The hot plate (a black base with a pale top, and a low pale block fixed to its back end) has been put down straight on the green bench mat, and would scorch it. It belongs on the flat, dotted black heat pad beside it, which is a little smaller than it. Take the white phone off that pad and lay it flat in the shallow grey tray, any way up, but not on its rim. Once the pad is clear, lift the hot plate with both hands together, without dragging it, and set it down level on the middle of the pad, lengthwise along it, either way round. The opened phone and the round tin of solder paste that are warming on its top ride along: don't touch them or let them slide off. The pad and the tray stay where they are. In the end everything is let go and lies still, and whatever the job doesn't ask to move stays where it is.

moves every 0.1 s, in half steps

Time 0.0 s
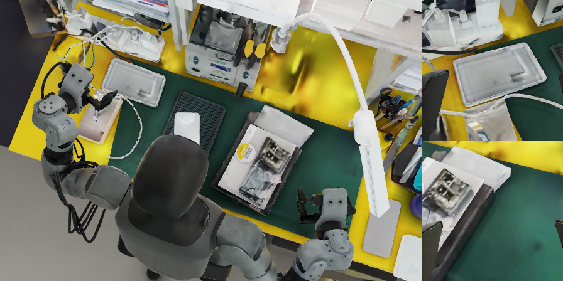C578 R556794283495560580600507502082e534788224 L432794348553558562576499435082e409794292

L513502499502506504500
L526504498504512508500
L545506495507524515500
L555506492508532520500
L561508486508536523500e491486506
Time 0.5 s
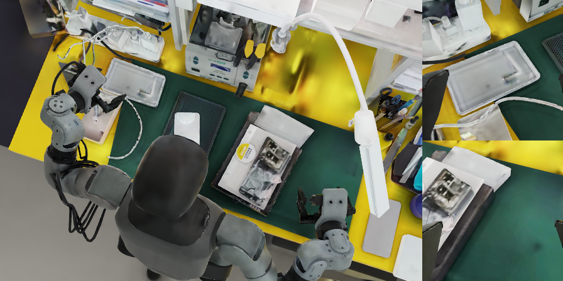C578 R556794283495560580600507502082e534788224 L438796347556561557567507426082e409794293

L562508485510536524500e491484506
L563510480509536521500
L557512481508536520500
L553512481509536521500
L548512480509536521500
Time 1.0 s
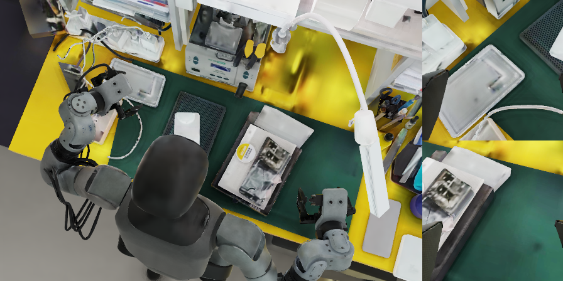C578 R556794283495560580600507502082e534788224 L450799343559567545544521412082e408791295

L545512481509536521500
L543510481509536521500
L538512480509536521500
L537512479511534520500
L534512483511534520500
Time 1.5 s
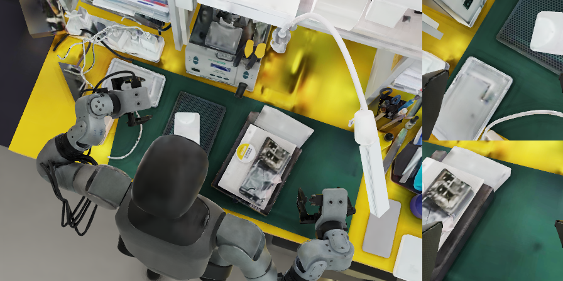C578 R556794283495560580600507502082e534788224 L458802339558574534516530406082e407787298

L534510483512536521500e492466519
L529512483511536522500e491462520
L529514479508536520500
L530512482509534519500
L527512482509534519500
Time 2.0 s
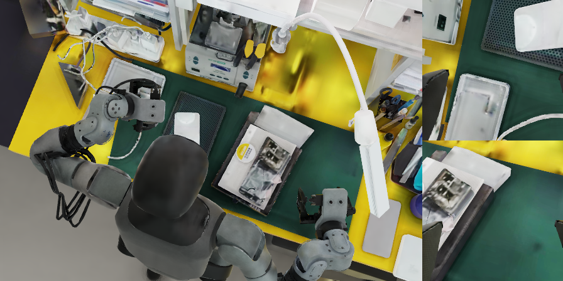C578 R556794283495560580600507502082e534788224 L464804335553581524486537408082e406780302

L525514481509534521500
L524516483509534521500
L520516485509534521500
L519518484508534520500
L518518485508534523500
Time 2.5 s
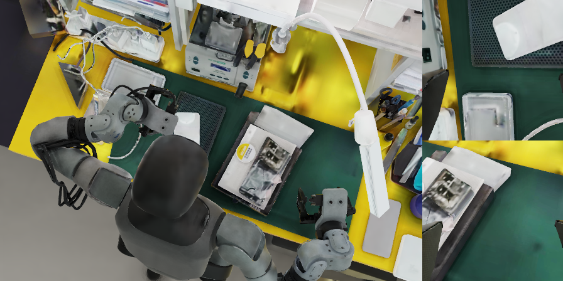C578 R556794283495560580600507502082e534788224 L470807331546587517457539418082e408775309

L518518485508534523500
L513522485508532523500
L511524484507532525500
L514522488508532523500
L512520489508534523500
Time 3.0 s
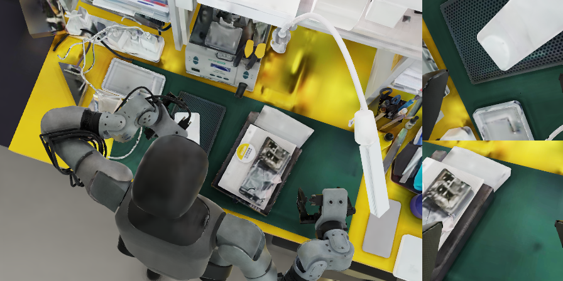C578 R556794283495560580600507502082e534788224 L473811328535593511432534435082e414773316

L510522490508532523500
L511518491511534522500
L513516492512534521500
L512516494512534521500
L511516495511534522500e533486526
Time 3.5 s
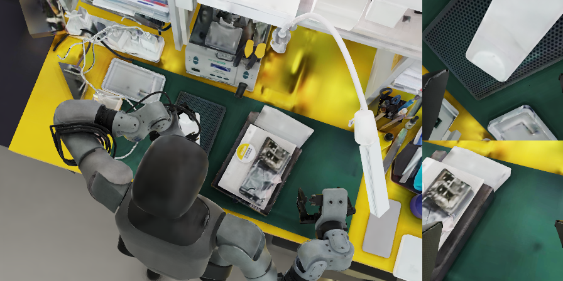C578 R556794283495560580600507502082e534788224 L476815325523597509413524457082e421774321

L511516495511534522500e534482524
L507518493511532522500
L507522490509532521500
L510518497511534520500
L510516500511534520500
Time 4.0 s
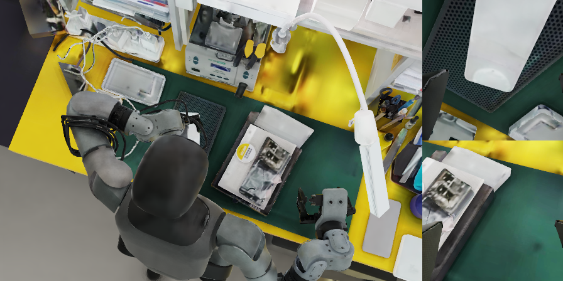C578 R556794283495560580600507502082e534788224 L478820322509599510402511482082e428772325

L509508501508522513500e528476515
L508508503509520511500e528470515
L504510501506518512500
L503514495505520513500
L506510499504514508500
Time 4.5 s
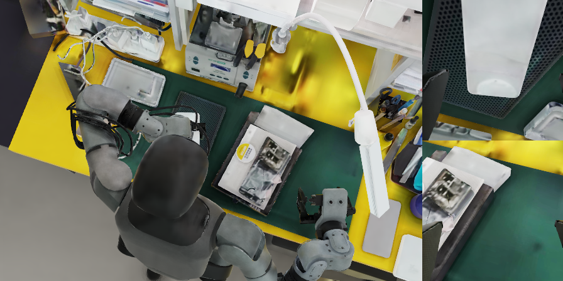C578 R556794283495560580600507502082e534788224 L478823321501599513400501498082e434769327

L508506503507510505500
L509506504506508502500e521480508
L509504504506506499500e521474508
L505500503
hold
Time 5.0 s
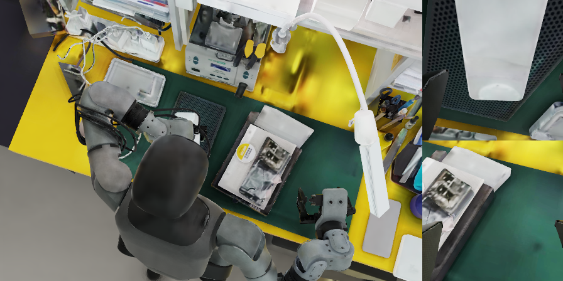C578 R556794283495560580600507502082e534788224 L478825321499599515400499501082e437767328

L507494500
L508492503
L509492504
L509492504
L509492504
L509492504
L509492504
L509492504
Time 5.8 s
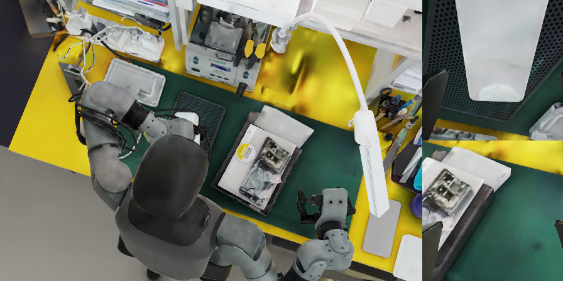C578 R556794283495560580600507502082e534788224 L478825321499599515400499502082e437767329

L505494503
L504496501
L504498501
L503498500
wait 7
L502506504
L501514506
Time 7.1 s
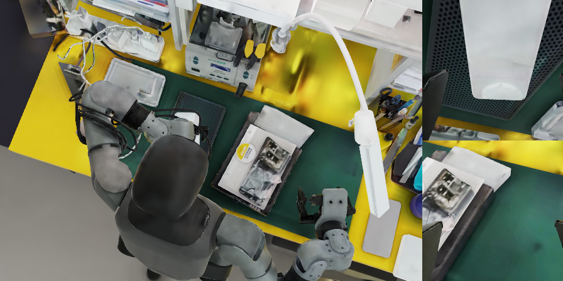C578 R556794283495560580600507502082e534788224 L479825321501599516400500502082e437767329

L501528508502498501500
L498536506500496503500
L499534504
L498528506
L498522503e507502500
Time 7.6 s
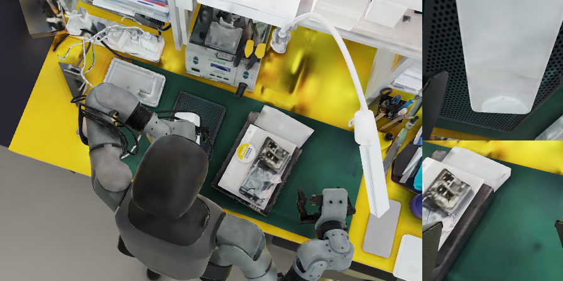C578 R556794283495560580600507502082e534788224 L480830322500599516400500501082e439770328

L498520503e507500500
L496520502
L494520501
L496518499
L496516499
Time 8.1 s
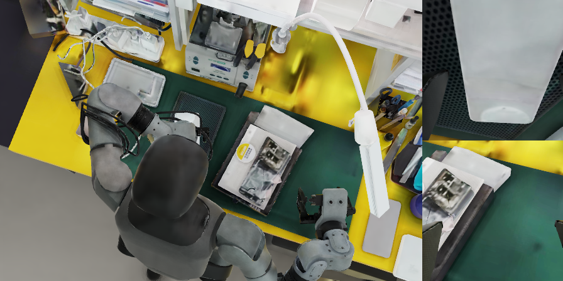C578 R556794283495560580600507502082e534788224 L480834322500599516400500501082e440770328

L497512500499498502474
L497508500500498500474
L498506499500500500485
L498504499500500500491
L498506499500500500491
L498506499500500500490
L498506499
L498504499
L498504499
L498506499
L498506499
L498506499
L498504499
L498504499
L496492499
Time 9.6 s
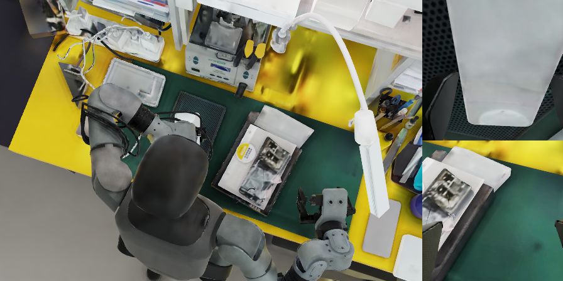C578 R556794283495560580600507502082e534788224 L480834323500599516400500500066e439770328

L494478501
L481448516499490502490
L469426530497480500490
L461432538497468500490
L461452534496462499490
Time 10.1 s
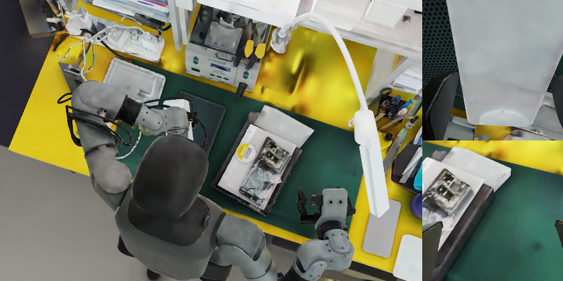C578 R556794283495560580600507502082e534788224 L474823329497599517401500486066e432763327

L464470534497458498490
L464476538498454499490
L464482541500454500490
L463484542500454500490
L463486542500452500490
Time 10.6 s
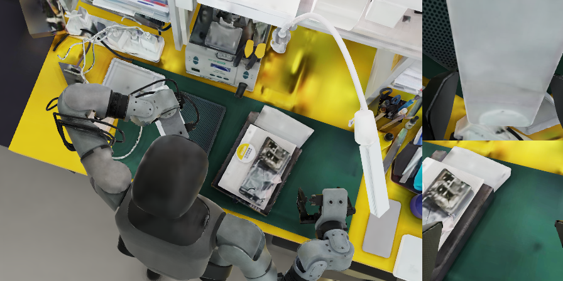C578 R556794283495560580600507502082e534788224 L465819336492599514410499456066e426761325

L463488542500452500490
L463492542500452500490
L460494543501450498490
L460498543500450497490
L460500543498450499490e495490497
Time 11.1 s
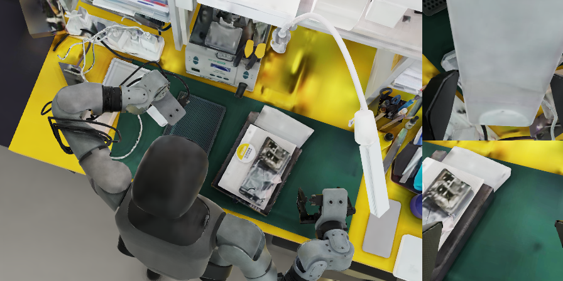C578 R556794283495560580600507502082e534788224 L457818345487599511430499428066e423760324

L458502546500452500490e500492500
L455508547500450500490
L448520549500452500490
L450524550500454500490
L464518541501468498490
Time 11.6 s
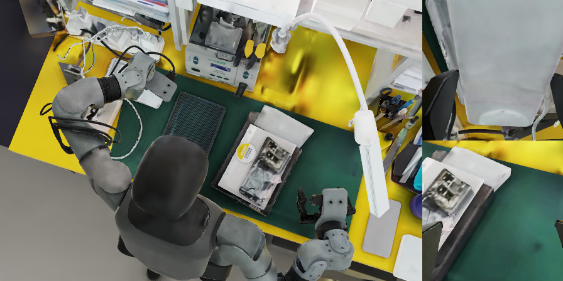C578 R556794283495560580600507502082e534788224 L448821354483598506457498410066e423761324

L475522532501480498490
L483524525501490498490
L485528521501494498490
L487522518501494498490
L490518515
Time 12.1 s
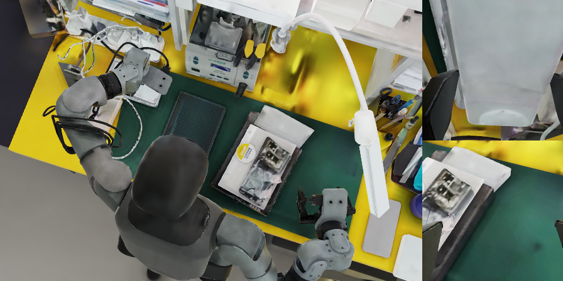C578 R556794283495560580600507502082e534788224 L445827358483598505463498407066e424764324

L491514513
L493508510
L495508507
L497510505
L497512505
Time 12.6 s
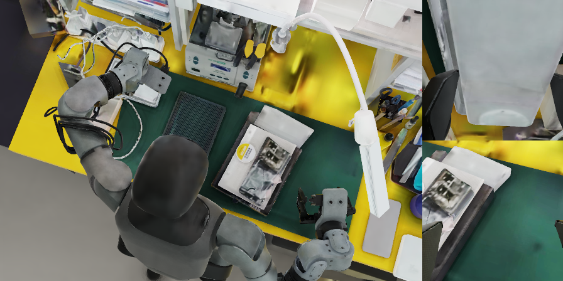C578 R556794283495560580600507502082e534788224 L444829359483598505463498407066e425765325

L497512505
L497508505
L497504505
L498500503
hold
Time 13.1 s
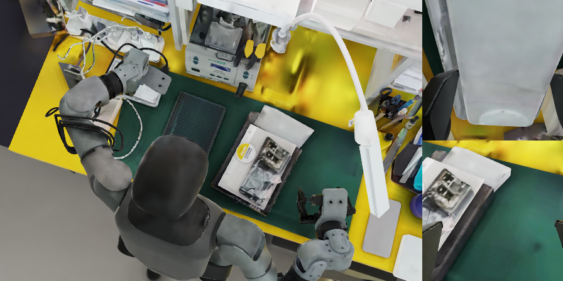C578 R556794283495560580600507502082e534788224 L444831359483599505463499407066e425766325

L496500502
hold
hold
hold
hold
L498498503
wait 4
L499502504501498498490
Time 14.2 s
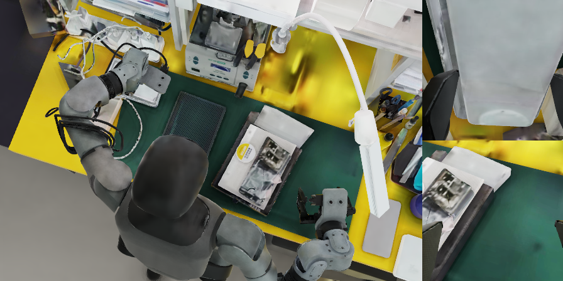C578 R556794283495560580600507502082e534788224 L443831360484599505464499407066e425766325

L500506507501496498490
L497506508
L500510503
L500512500
L501512498
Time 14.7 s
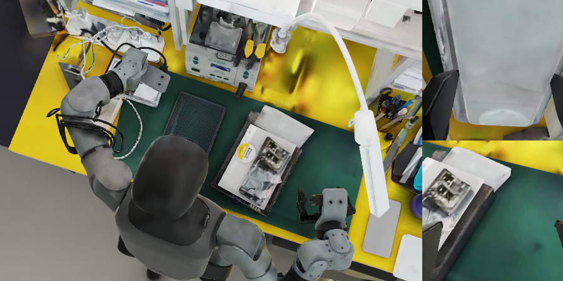C578 R556794283495560580600507502082e534788224 L443833360484599505466499406066e426767325

L500512500
L500512500
L501512498
L501510498
L501512498
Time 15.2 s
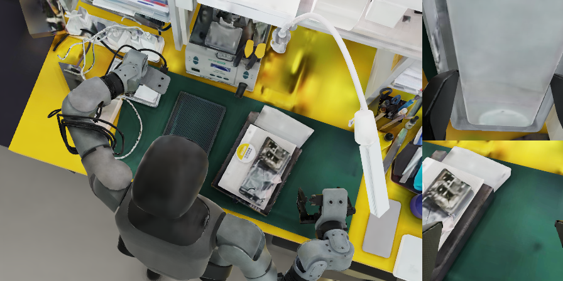C578 R556794283495560580600507502082e534788224 L443835360484599505466499406066e426768325

L501512498
L500512500
L502512501
L500514500
L500500500
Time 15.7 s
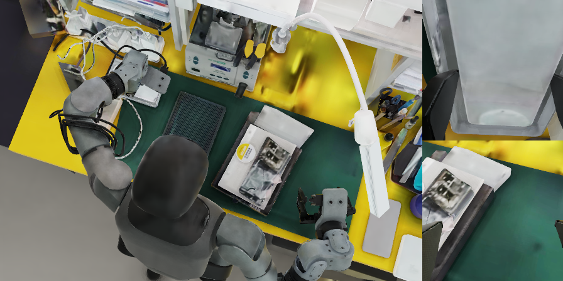C578 R556794283495560580600507502082e534788224 L443836361484599505467500406067e427769325

L500500500
L501500498
hold
L500500497500500500514
L501500498500500500505
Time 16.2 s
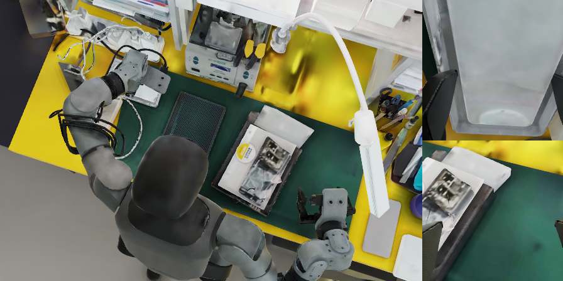C578 R556794283495560580600507502082e534788224 L443836361485599505467500406071e427769325

hold
hold
L502502497
L502502497
hold
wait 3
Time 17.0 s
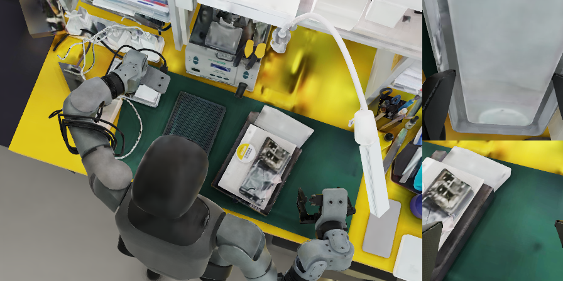C578 R556794283495560580600507502082e534788224 L443836361484599505467500406071e426769325

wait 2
R499504502500500503500 L500488500
R498508503500500507500 L500478500
R496510502499500509500 L502468497500500500511
R496512502499500509500 L502468494499500502511
R496512502500500510500e498488486 L505466493499500502507
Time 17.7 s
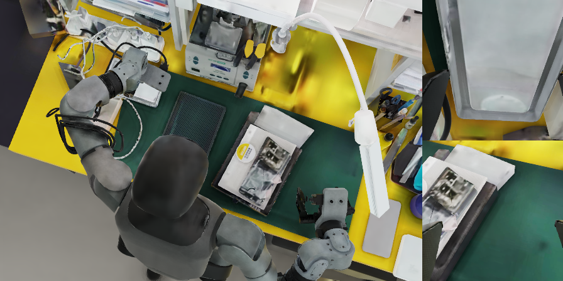C578 R556796284492560580599511501082e534788224 L444830361485599506467500406081e425766325

R496512502500500510500e497486483 L503468495
R492510504502496511500 L502468494
R495506507503498507500 L501476496
R495508504500498507500 L507478493500502500500
R495510504499500509500 L512478489501504498500
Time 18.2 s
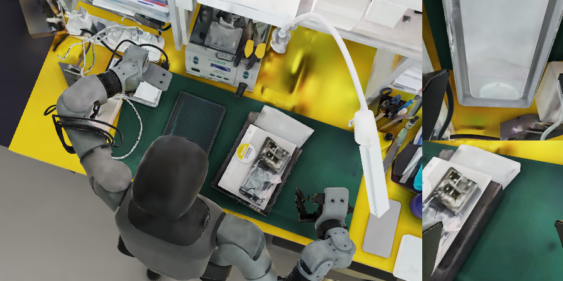C578 R555798284488559580599517502082e534787223 L445825359485599505466500406081e425763324

R495512504500500510500 L516476487502506497500
R495512504500500510500e499490492 L520476485502506497500
R495512504500498510500e500490490 L524474487502506497500
R492510504502498511500 L524474487502506497500
R494508505502498511500 L522474486502506497500
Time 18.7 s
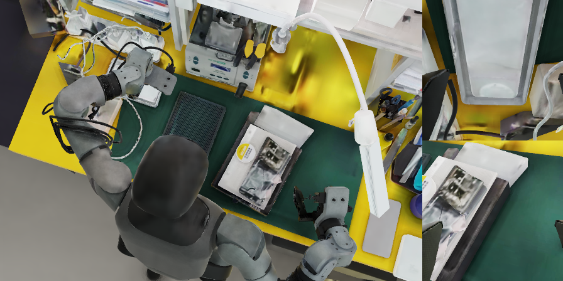C578 R554800285484559579597524502082e534786222 L449820356487599506462501407081e424760324

R496506502500500507500 L516482492
R496506502500498507500 L517488490501506496500
R495506504500498507500 L522490486502510494500
R495508504500498510500 L530488482503512492500
R493508503501498508500 L531488483503514492500
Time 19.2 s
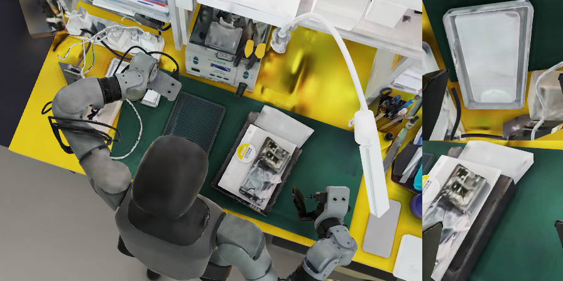C578 R554802285480558579596529502082e534787223 L453818352490599508456503410081e423759324

R493510503500498510500 L531488483504512491500
R492510504500498510500 L530488482504514491500
R494508505500500510500 L529490483503512492500
R494508505501500508500 L529492483503512492500
R493508503500500510500 L531494483503512492500
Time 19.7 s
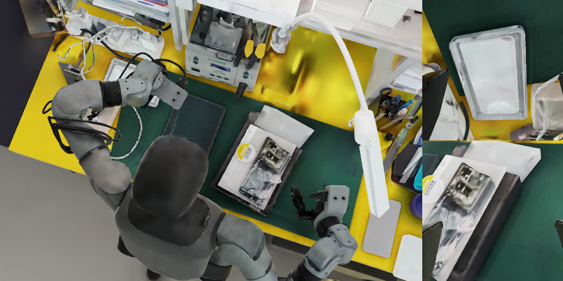C578 R552805286476557579594535503082e534787223 L459816348496599510449506414081e423759324

R493510503500500510500 L533494481504514491500
R493510503500498510500 L531494480504514491500
R492510504502498511500 L531494480502516490500
R494508505502498511500 L531496480501516491500
R494508505503498510500 L532498479501516491500
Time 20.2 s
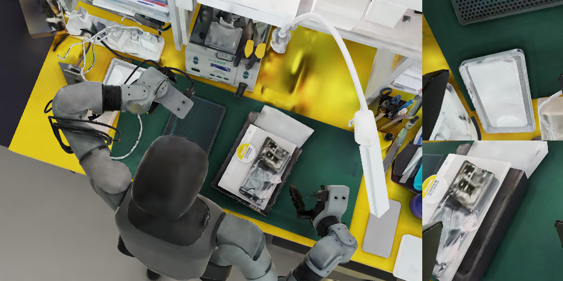C578 R551807286472555579591542503082e534788224 L465816344503599512441511420081e424759324

R493508503501498508500 L531500477502516490500
R492508504501498508500e502496497 L531500477502516490500
R492508504500498510500 L531498477502516490500
R492508504502498511500 L532498479504518491500
R495506504501500508500 L524498483503514492500
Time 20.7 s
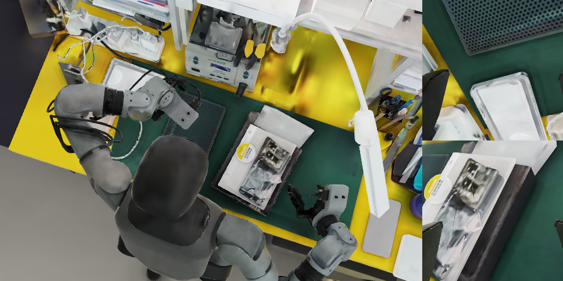C578 R550809287468553578588548503082e534788224 L471816339511599512433517428081e424760324

R495504504501500506500 L524500483503514492500
R492506504501500508500 L526500484502516490500
R492508504500500510500 L531500480504520488500
R492508504502498511500 L531500480504520488500
R495506504501498508500 L526500484504516491500
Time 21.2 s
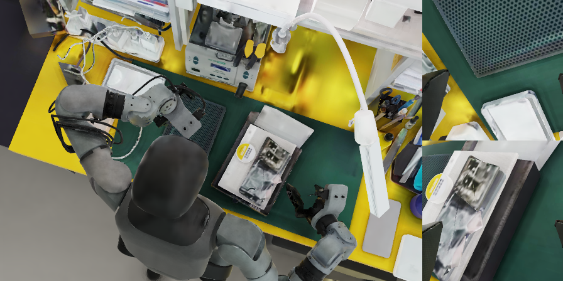C578 R549811287465552578585553503082e534789225 L476816335519598512426522436081e425761324

R495504504501498508500 L526500484505518489500
R494506505501498508500 L529500483506522487500
R492506504501498508500 L531500480505526486500
R495506504501498508500 L529500483504522488500
R495506504501500508500 L528500481505524486500
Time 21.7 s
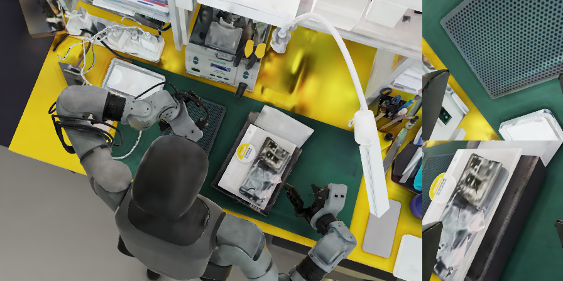C578 R548813288461550578582558504082e535789226 L481816332529595511420530448081e425762324

R494508505501500508500 L529502479506526485500
R492508504501498508500 L531502477506530485500e495520497
R495504504501498506500 L520502485504520491500
R496504502501500506500 L524498487506522487500
R495504504503500507500 L528496488507528483500
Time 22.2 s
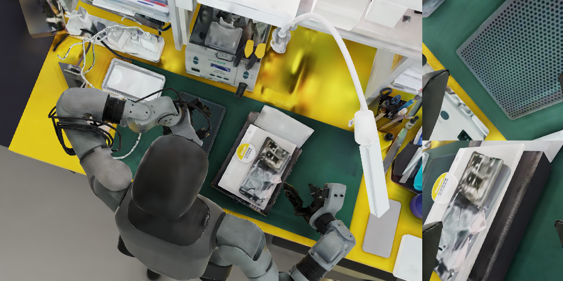C578 R547815289459547578578562504082e535790226 L487817328539592507416539463081e424765324

R495506504501498508500e504494498 L526500484506530485500
R495506504501498508500e506494499 L526504484507532483500
R492504504501498508500 L525506481505534482500
R494502505503500507500 L519506484505528486500
R495504504503500507500 L519504487506530485500
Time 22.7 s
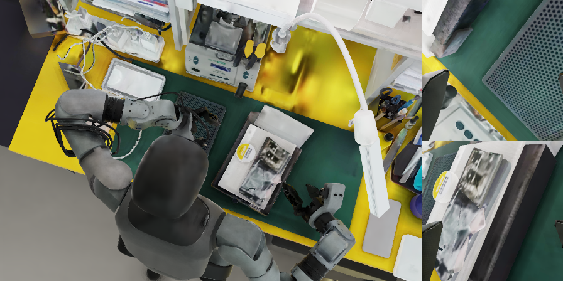C578 R547817289456546577575566504082e535789227 L492817324551586500415551484081e423766323

R494504505503500507500 L520504485505534482500
R492504504503498510500 L523508482506542477500
R492504504503498510500 L522508479508544479500
R494504505501498508500 L522508479508544479500
R494504505503500507500 L519506479508544479500
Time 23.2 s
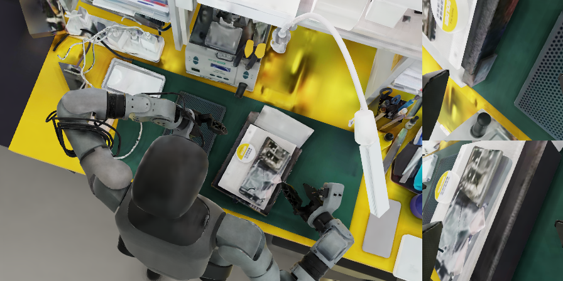C578 R545818289453543577571570504082e535790227 L498818321563576488424565511081e424768324

R495504504501500506500 L517508483506544477500
R495502504501500506500e506494499 L514508483505544479500
R495502504 L513510482505542482500
R494500505 L511510484505540482500e521524505
R494502505 L514508488504526488500e518522503
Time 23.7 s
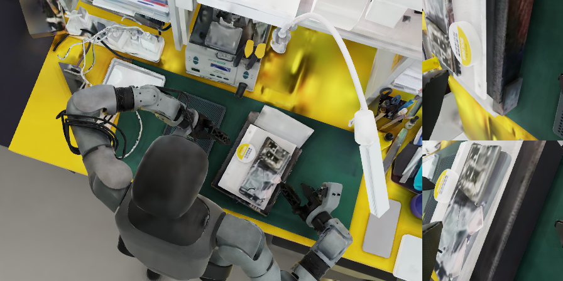C578 R545820290452542577570572503082e536790228 L501820317568567470442574534081e428771325

R495502504 L515504493502512494500
R497502505 L515500496
R497502505 L515504493
R497502505 L513504495
R497502505 L512504494
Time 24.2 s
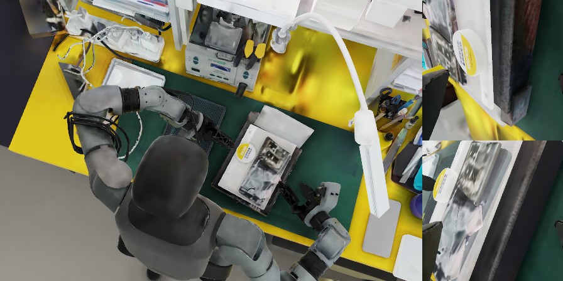C578 R544821290452542577569572504082e535790228 L504820315568566468444575536081e431774326

R498500503 L512504494
R498500503 L510504492
R498500503 L509504491
R498502503 L507504493
R498500503 L507504493
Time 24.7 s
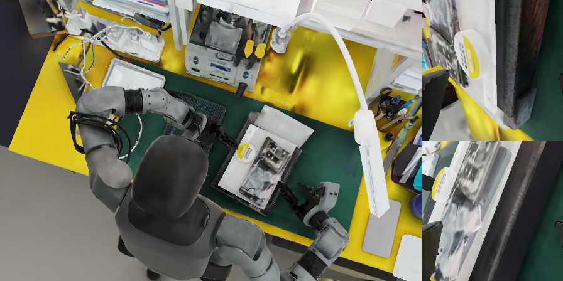C578 R543822290452542577569572504082e535791228 L506821314568566469444575536081e432775326

R498500503 L506504492
R499500504 L506506492
R498500503 L507506493500502500500
R498500503 L507504493
R498502503 L506504495
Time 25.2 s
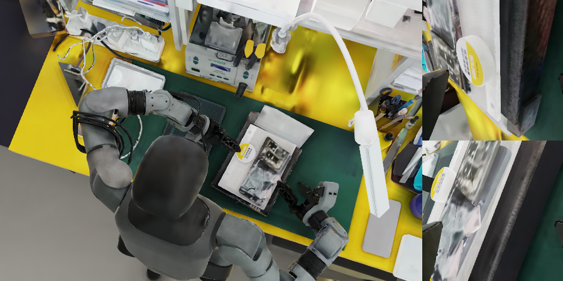C578 R543822291452542577569572504082e535791228 L508822313568566468445575537081e434776326

L506504495
L506504495
R500500503 L505504496
L502504497
L501504498
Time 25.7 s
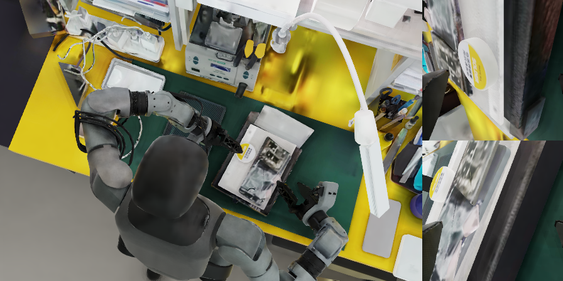C578 R543823291452542577569572504082e535791228 L509822313568566468445575537081e435776326

hold
hold
hold
L500502497
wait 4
R488500506503500500500 L509502494
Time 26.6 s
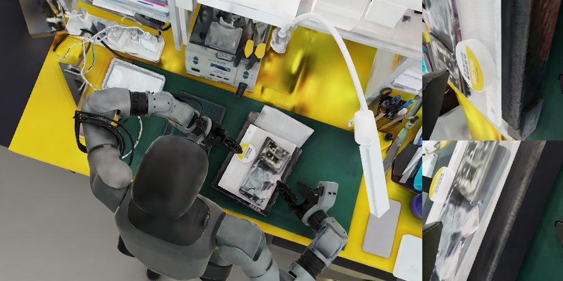C578 R543823291452541578569572504082e534791228 L509823312568566468445575537081e435777326

R478502511506500499500 L519506491
R479502509 L517504493
R479504509 L518504495
R478504511 L520504492
R475502512 L522504489
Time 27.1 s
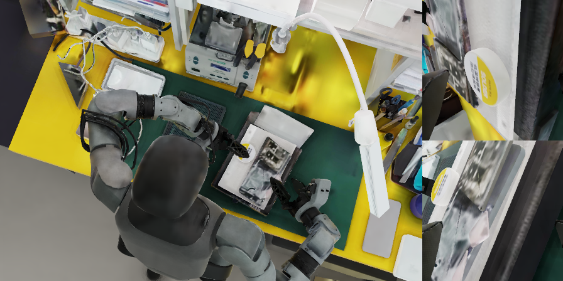C578 R539823293453540579570571506082e532794228 L513823310568566468445575538081e438778326

R477500508 L517502493
R475494507504494505500 L517494490498500496500
R473490508506492509500 L520484482494502491500
R471488507506492512500 L521480478491504489500
R464482509507490515500 L525474471489506485500
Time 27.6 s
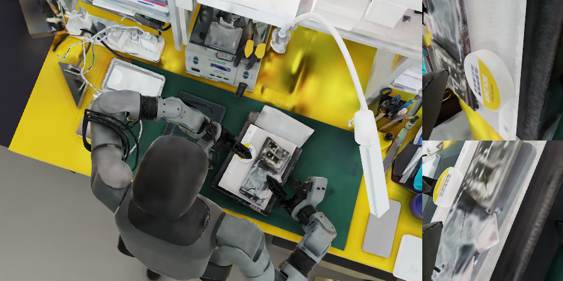C578 R537823294453540579570571506082e531794228 L515824310568567469444574538082e440779326

R456476511510488517500 L531466466488506482500
R449470510512484521500 L534460458485508480500
R449470510514484522500 L534460458485508480500
R446466511516482523500 L535456456484508477500
R445460513518480523500 L538450456484510474500
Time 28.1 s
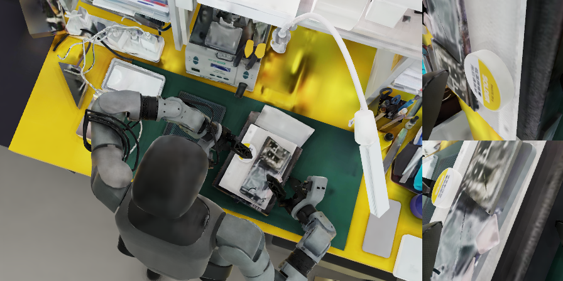C578 R537823295454541579571570505082e531794228 L515824310568567469444574538082e440779326

R445450513521480522500 L541440455484510474500
R444442514524478524500 L542432454483510471500
R444432514524478524500 L541422455483510471500
R443422511524478524500 L541412455485510472500
R443414511524478522500 L540402457485510472500
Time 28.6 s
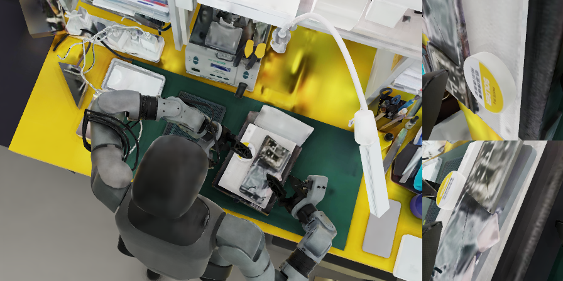C578 R537820295454540579571571505082e531794228 L515822310567568469443573537082e440779326

R444414510521478522500 L540394457486512471500
R444420507521476522500 L540400457485512470500
R444428507521476522500 L538406456485512470500
R444440507521476522500 L538418456485512470500
R445448508521476522500 L540424457487512469500
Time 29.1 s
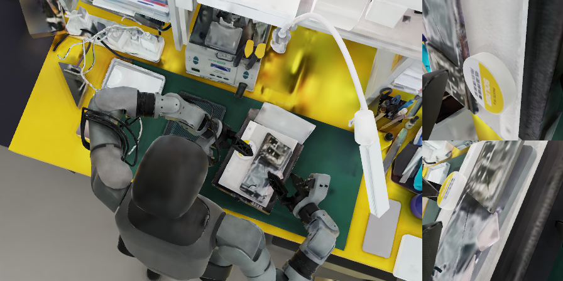C578 R537814295454540579571570505082e532793228 L515817310567568469442573536082e439776327

R445452508521476522500 L540430457487512469500
R445454508521476522500 L540430457487512469500
R445454508521478522500 L540432457487512469500
R445454508521478522500 L540432457487512469500
R445454508521478522500 L539432459487512469500
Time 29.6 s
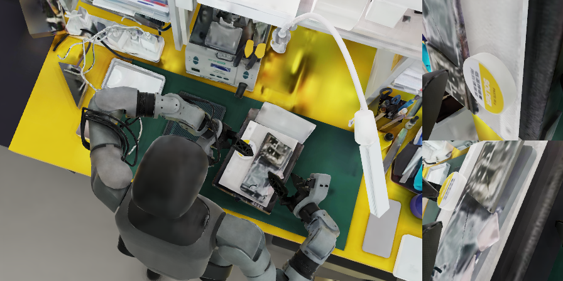C578 R537814295454540579571570506082e533793228 L515817310567568469442573536082e439776327

R444456507519476521500 L539432459486512471500
R444456507520476524500 L539432459486512471500
R444446507518476523500 L539420459487512469500
R444434507517476521500 L536408459489512470500
R438424505517476521500 L530400460489512470500
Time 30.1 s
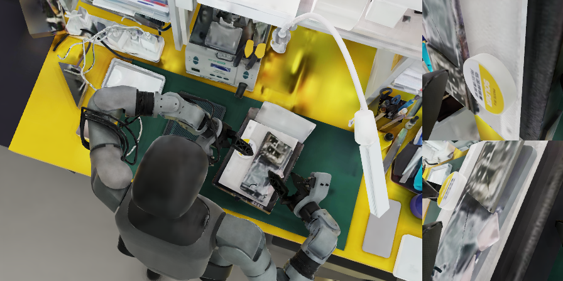C578 R537811296454540579571570505082e533793228 L514814310567568470442573537082e438775327

R432424503518474520500 L523398460488510472500
R423432502517472521500 L513408460486510471500
R417440503517472521500e506496499 L508416461486508471500
R414446503517472521500e503494495 L505424462489508470500
R420450502517472521500 L510430461488508472500
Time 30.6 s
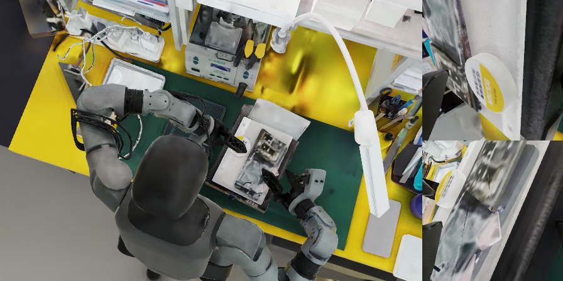C578 R532806296452541578571570506082e535792228 L510808310568568471442573536082e433771327

R419450507520472524500 L509436467490508473500
R415454506518472523500 L507440469488508472500
R411456506518470523500e500498497 L500444468488508472500
R409456504518470523500e503490492 L500446468488508472500
R409456504517470524500 L502444470489508470500
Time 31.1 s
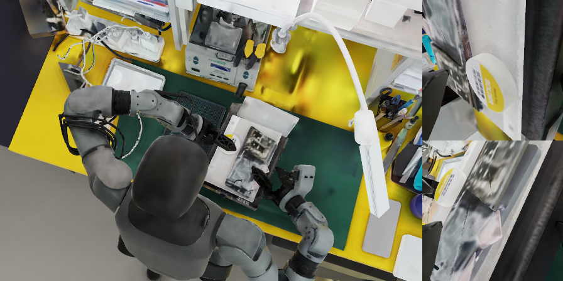C578 R526806298450541576571570509082e535791228 L503807311568568473441573534082e426769325

R421454505519474525500 L512444469491508471500
R420452502517474524500 L512444469491508471500
R416454505517474524500e503498502 L511446471491508471500
R408452506517472524500e503500502 L503448475489508470500
R408452506518472527500 L503448475489508470500
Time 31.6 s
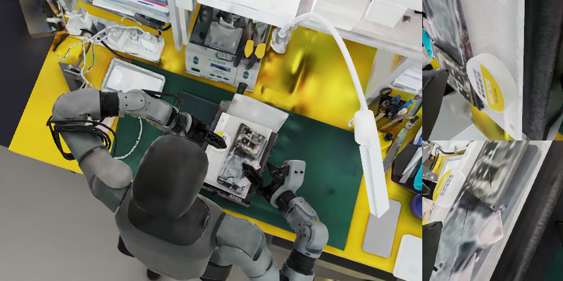C578 R521806300449542575571569510082e535791228 L497807312569567475440574532082e421767322

R409450504517474529500 L501448474491508471500
R420450500518474527500 L513448470491510471500
R420450500516474526500 L515448472489510470500
R417452500516474526500 L510450475488510472500
R407450503515472528500 L503448478488508472500
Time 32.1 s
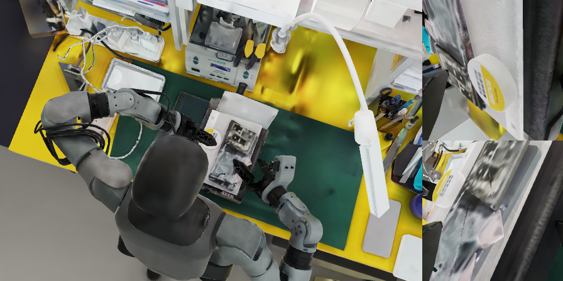C578 R515806302447542574571569511082e535792229 L491807314570567476440574531082e416764318

R406452502515472528500 L502450480488506472500
R408450502515474528500 L505450479489506470500
R408450499515474528500 L507450480489506470500
R410450500515472528500 L507450483489508470500
R407450501515472528500e505508521 L506450485489506470500
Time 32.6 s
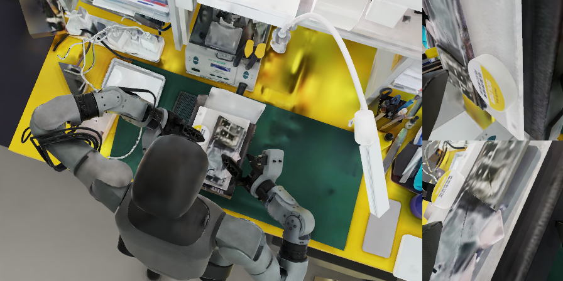C578 R509806305446542573571569513082e535794233 L484806316571567478440574530082e411761314

R407450501515472528500e505508521 L506450485489506470500
R406450498514472529500 L507450483489506470500
R409450497514472529500 L510450485487506469500
R409448497512472528500 L510450485487504469500
R409448497512472528500 L509450487487504469500
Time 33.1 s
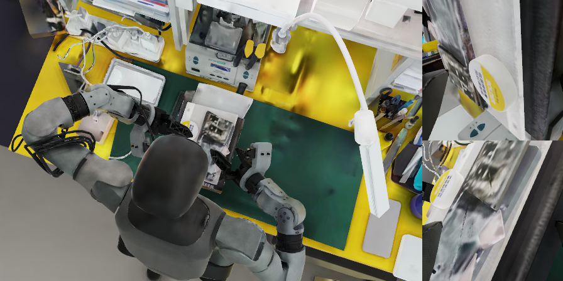C578 R502806309444542571571569515082e536796237 L477806318572566480439574528082e408758310

R406448498512472528500 L511450488490504469500
R409450494513472531500 L512450489490504469500
R410448496513470531500 L514450490489502468500
R409448497511468530500e498512540 L515450493489502468500
R411448498512468528500 L516450494490502466500
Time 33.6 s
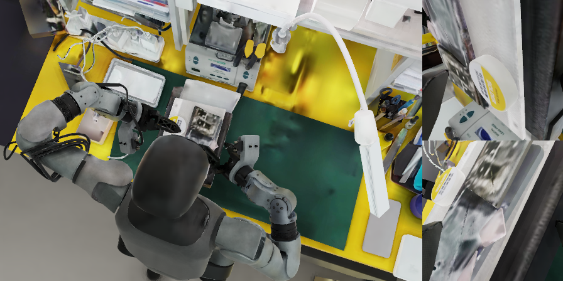C578 R495807312440543568570569518082e536798243 L470806321572567483438574526082e406755307

R415446499511472530500 L520448492490502466500
R423444502513472531500 L526446491488502465500
R427444503513472531500 L532446493488500465500
R431458491511470530500 L538462488490502466500
R434470483511472530500 L544474482490504466500
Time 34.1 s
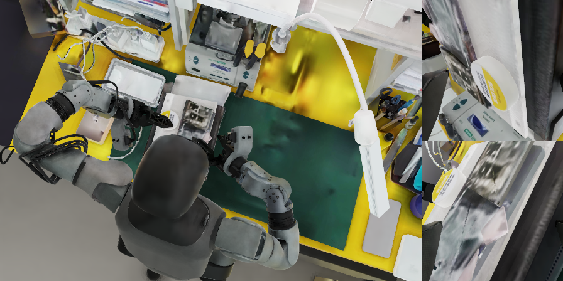C578 R492807316438542566569570520082e536799249 L466807324573566486437574524082e406754305

R437468478512474528500 L548472480490506466500
R437468478514474529500 L549474478491508467500
R436470480514474529500 L549476478490508466500
R436474480514474529500 L551482480490506466500
R435470481514474529500 L551480480490506466500
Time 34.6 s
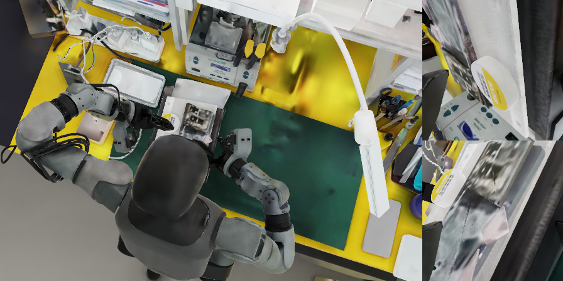C578 R492813316438542566569570520082e534801247 L466812324573566486437574523082e406756307

R435466481514474532500 L550476481491506467500
R434462483514476532500 L550472484491506467500
R432460482514476532500 L551472482491506467500
R433460484515476530500 L551472482491506467500
R432460482513474531500 L550470481491506467500
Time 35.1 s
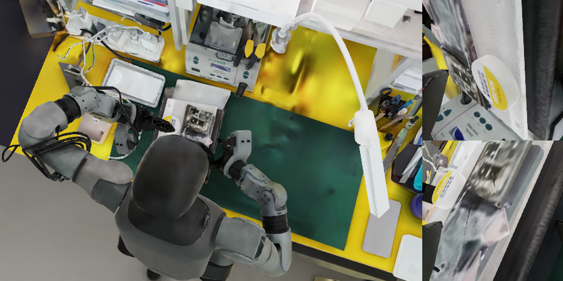C578 R492817316438541567569570521082e532801245 L466817324573566486437574524082e407759308

R432458482513474531500 L550468481490506466500
R432458482513476531500 L551466482490506466500e503524507
R432456482513476531500 L553462481490506466500e501522506
R432452482511476530500 L552456485494506467500
R432450482511476530500 L551452487497508469500
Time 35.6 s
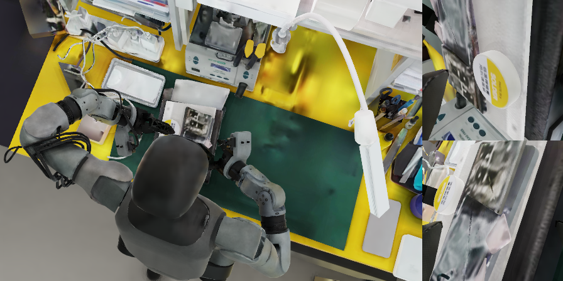C578 R492820316438542566569570520082e532801245 L466820323574566485438575522082e407761308

R433452480509476529500 L549456486495506469500
R433454480509476529500 L549458486495506469500
R434458478508476527500 L549458486493506471500
R434458478508476527500 L549458486493504471500
R436462480508476527500 L546460486493504471500
R439464479506478526500 L544462487493504471500
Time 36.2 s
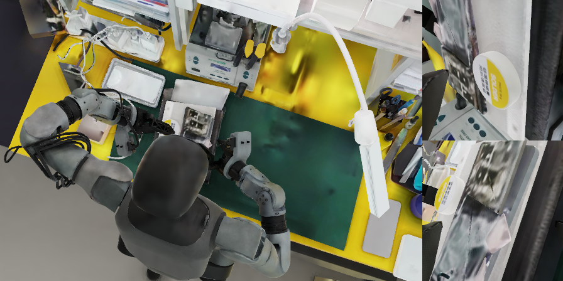C578 R492820316438541566568570521082e532801245 L466820323573566484438575523082e407761308

R441466480506478523500 L542464488494504474500
R442468479504480522500 L541466487494504474500
R443470480504480522500 L540468489493504475500
R445472481504480522500 L537470489494504477500
R448474480503480520500 L536472491494502477500
R448476480503480520500 L536472491496502478500
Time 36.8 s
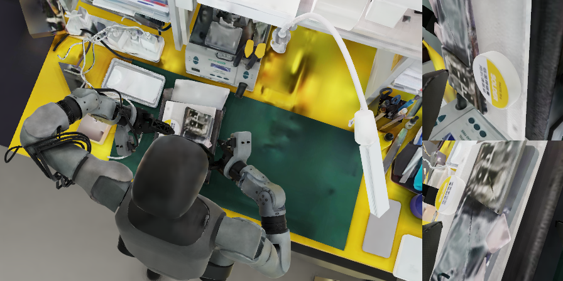C578 R492820316437541567568570521082e532801244 L466820323574566484438575523082e407761308

R448476480503480520500 L536472491496502478500
R448474480503480520500 L537472489495502479500
R448474480503482520500 L537472489496502478500
R448474480502482518500 L537472489494502477500
R448474480502482518500 L536472491494502477500
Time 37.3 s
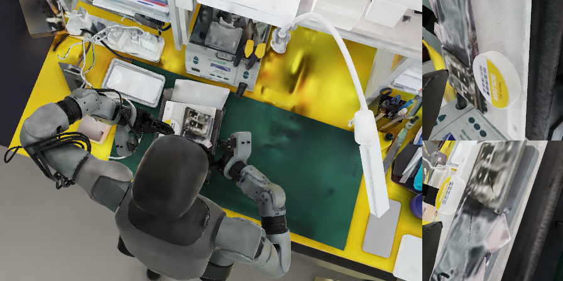C578 R492820316437541567568570521082e532801244 L466820323574566484438575523082e407761308

R448476480502480518500 L536472491493502478500
R448474480503480520500 L536472491493502478500
R448474480503480520500 L537472489493502478500
R448474480503482520500 L537472489495502479500
R448474480503482520500 L537472489495502479500
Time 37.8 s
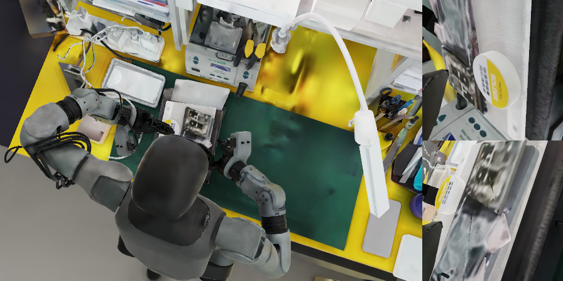C578 R492820316437541567568570521082e532801245 L466820323574566484438575523082e407761308

R441464480506480523500 L544462487494504474500
R433452480508476527500 L552452485493504468500
R432442482509476529500 L554444486493504465500
R432432482511476530500 L554436486493504465500
R432428482513476531500 L552432488493504465500
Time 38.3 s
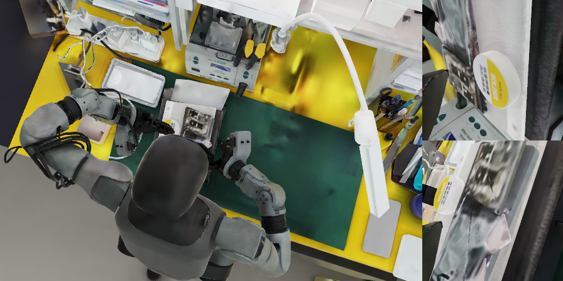C578 R492819316438542566569570520082e531801245 L466819323574566485438575523082e407761308

R433424480513476531500 L552428485493506465500
R433424480514480532500 L551434487493508465500
R429426479515484530500 L549438486493512465500
R427432478515488530500 L548444485491516467500
R426432480515488530500 L546446486491518467500
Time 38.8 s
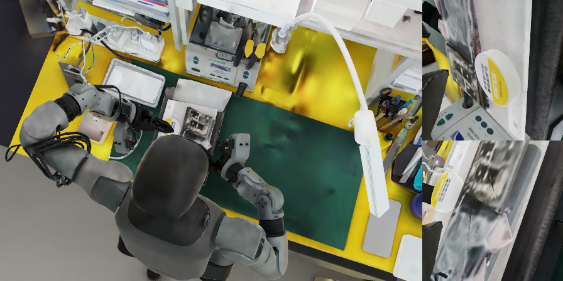C578 R491818315441543569570570516082e530802243 L466816323573566482439575525082e407760308

R427434483517486531500 L548450485491516467500
R428438484518482530500 L549452483491512467500
R432442486518480530500 L549458483490510466500
R432444489518478530500 L551460482490508466500
R432446489518478530500 L551462482490506466500
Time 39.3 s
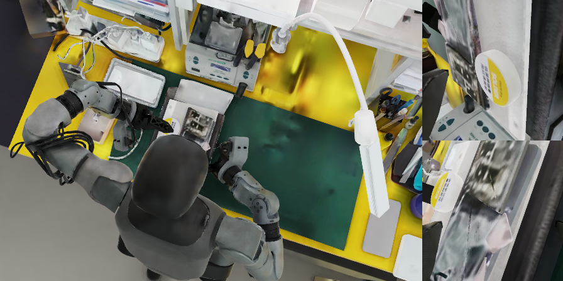C578 R491819314445543571571569513082e528802241 L466818324572566479440575528082e408762310

R430446488517476531500 L550462481490506466500
R432450486515476530500 L548462480489506468500
R433450487514476529500 L548460480489506468500
R434452486512476528500 L548460477489504468500
R435454484512478528500 L548460477487506469500
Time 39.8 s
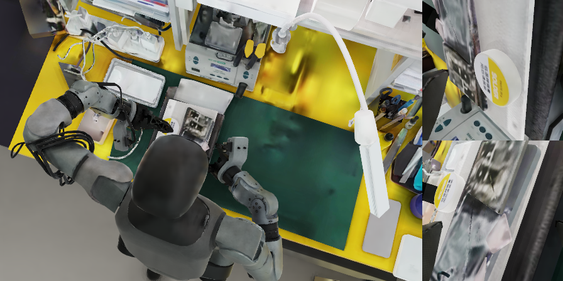C578 R490819314444542571570570514082e527802240 L466819324572566479440575528082e408763310

R435458484510478527500 L548462477489506470500
R435458484510478527500 L547460475489506470500
R438460484508478523500 L546460476489506470500
R441464483508478523500 L545462478488506472500
R443466484507478522500 L542464478490506473500
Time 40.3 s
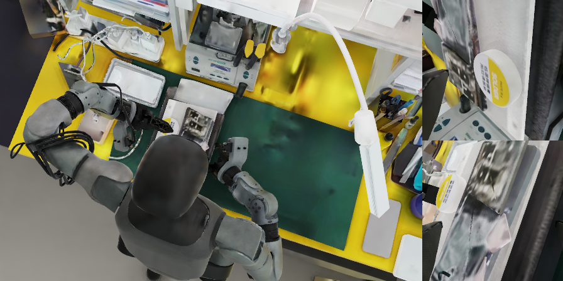C578 R490819315444541572570570515082e527802240 L466819324572566480440575529082e408763310

R443468484507480522500 L539466479488506475500
R445470484505480521500 L538468480490506476500
R447472485506480519500 L537470479490506476500
R448474483505482518500 L535472481491504479500
R450476484505482518500 L535472481491504479500
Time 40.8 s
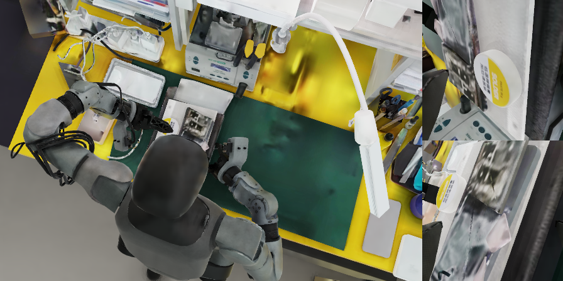C578 R490819314444541572570570515082e527802240 L466819324572566479440575529082e408763310

R448474483505482518500 L535472481489504478500
R448474483505480518500 L535472481489504478500
R448474483505482518500 L535472481491504479500
R448474483505482518500 L535472481491504479500
R450474484505482518500 L535472481491504479500
R448474483505480518500 L535472481491504479500
R448474483505480518500 L535472481491504479500
R448474483503482520500 L535472481491504479500
R459482486503482517500 L529478483491502481500
R468488487501484513500 L524486487493500485500
R478496489500484510500 L516492492495498489500
R480498491500486507500 L515494493496496492500
R489502492498492503500 L508500496498496496500
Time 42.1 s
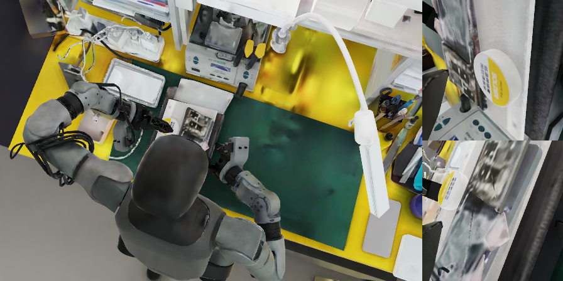C578 R490820314441540570569571518082e529802241 L466820324573566480440575528082e408763310

R497508493498498499500 L500506500497496500500
R503504492 L493502500
R504500491 L487500501
R511486491 L480488503
R512476489 L475480504
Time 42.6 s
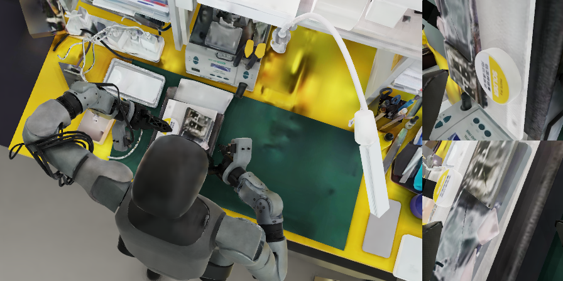C578 R493820313441541570569570517082e530801240 L464819325574564480441576527082e407762309

R512460486 L470468508
R514454488 L471460509
R511454488 L474462509
R507458490 L478466507
R503468492 L482476505
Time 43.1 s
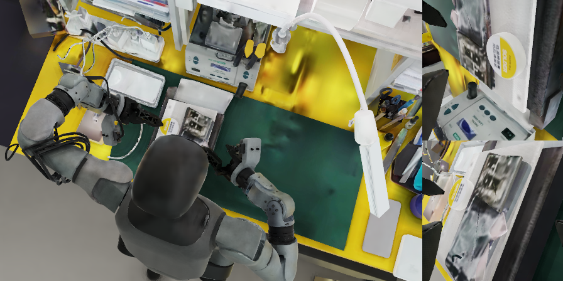C578 R497812312441541570569570517082e534798239 L460811326574565480441576527082e407758307

R499476494 L485482504
R496486495 L490492503
R493492495 L493496503
R493496495 L496498502
R493496495 L496498502
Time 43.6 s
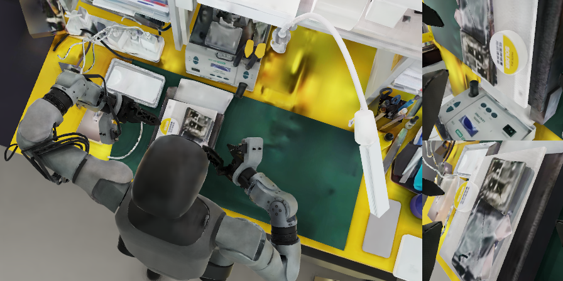C578 R498810311441540570569571517082e535797239 L459810326574565479441576527082e406757307

R493496495 L496498502
R492498497 L496498502
R492498497 L496498502
R492498497 L496498502
R493498495 L496498502
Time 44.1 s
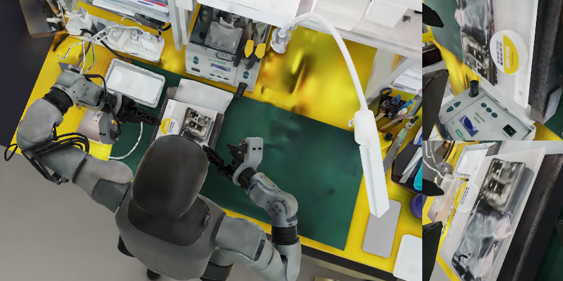C578 R498810311441541570569570517082e536797240 L459809326573565480441576527082e406757307

R492498497 L496498502
R492498497
R491498496
R492498494
R492498494
R491498496
R492498497
R492498497
R492498497
R492498497
R492498497
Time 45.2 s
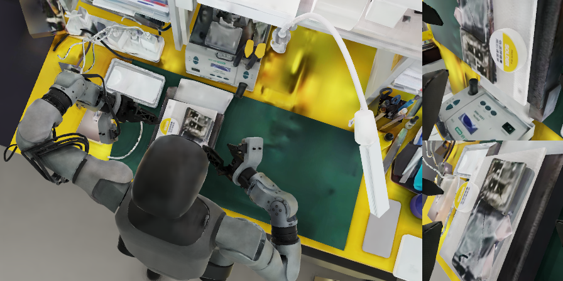C578 R498809311441540570569570518082e536797240 L459809327574565480440576527082e406757307

R493498495
R495500497
hold
hold
hold
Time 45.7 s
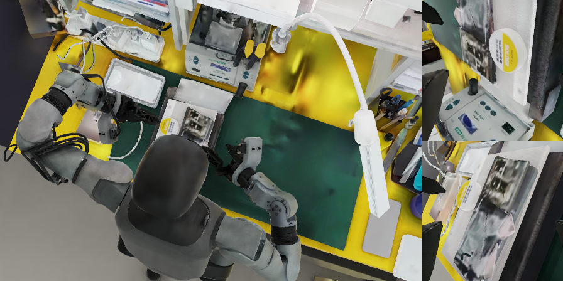C578 R497809311440540569568571518082e536797240 L459809327574565480440576527082e406757307

hold
hold
hold
hold
hold
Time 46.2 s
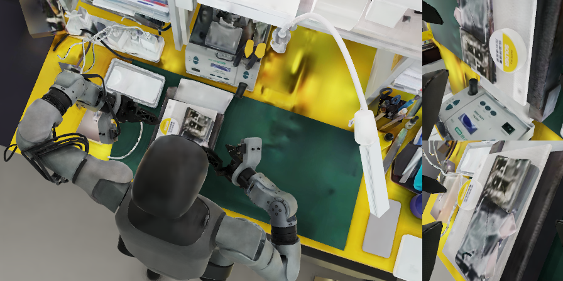C578 R497809311440540569568571518082e536797240 L459809327574565480440576527082e406757307

hold
hold
hold
hold
hold
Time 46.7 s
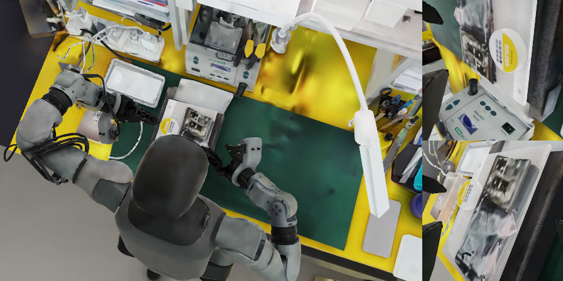C578 R497809311440540569568571518082e536797240 L459809327574565480440576527082e406757307

done
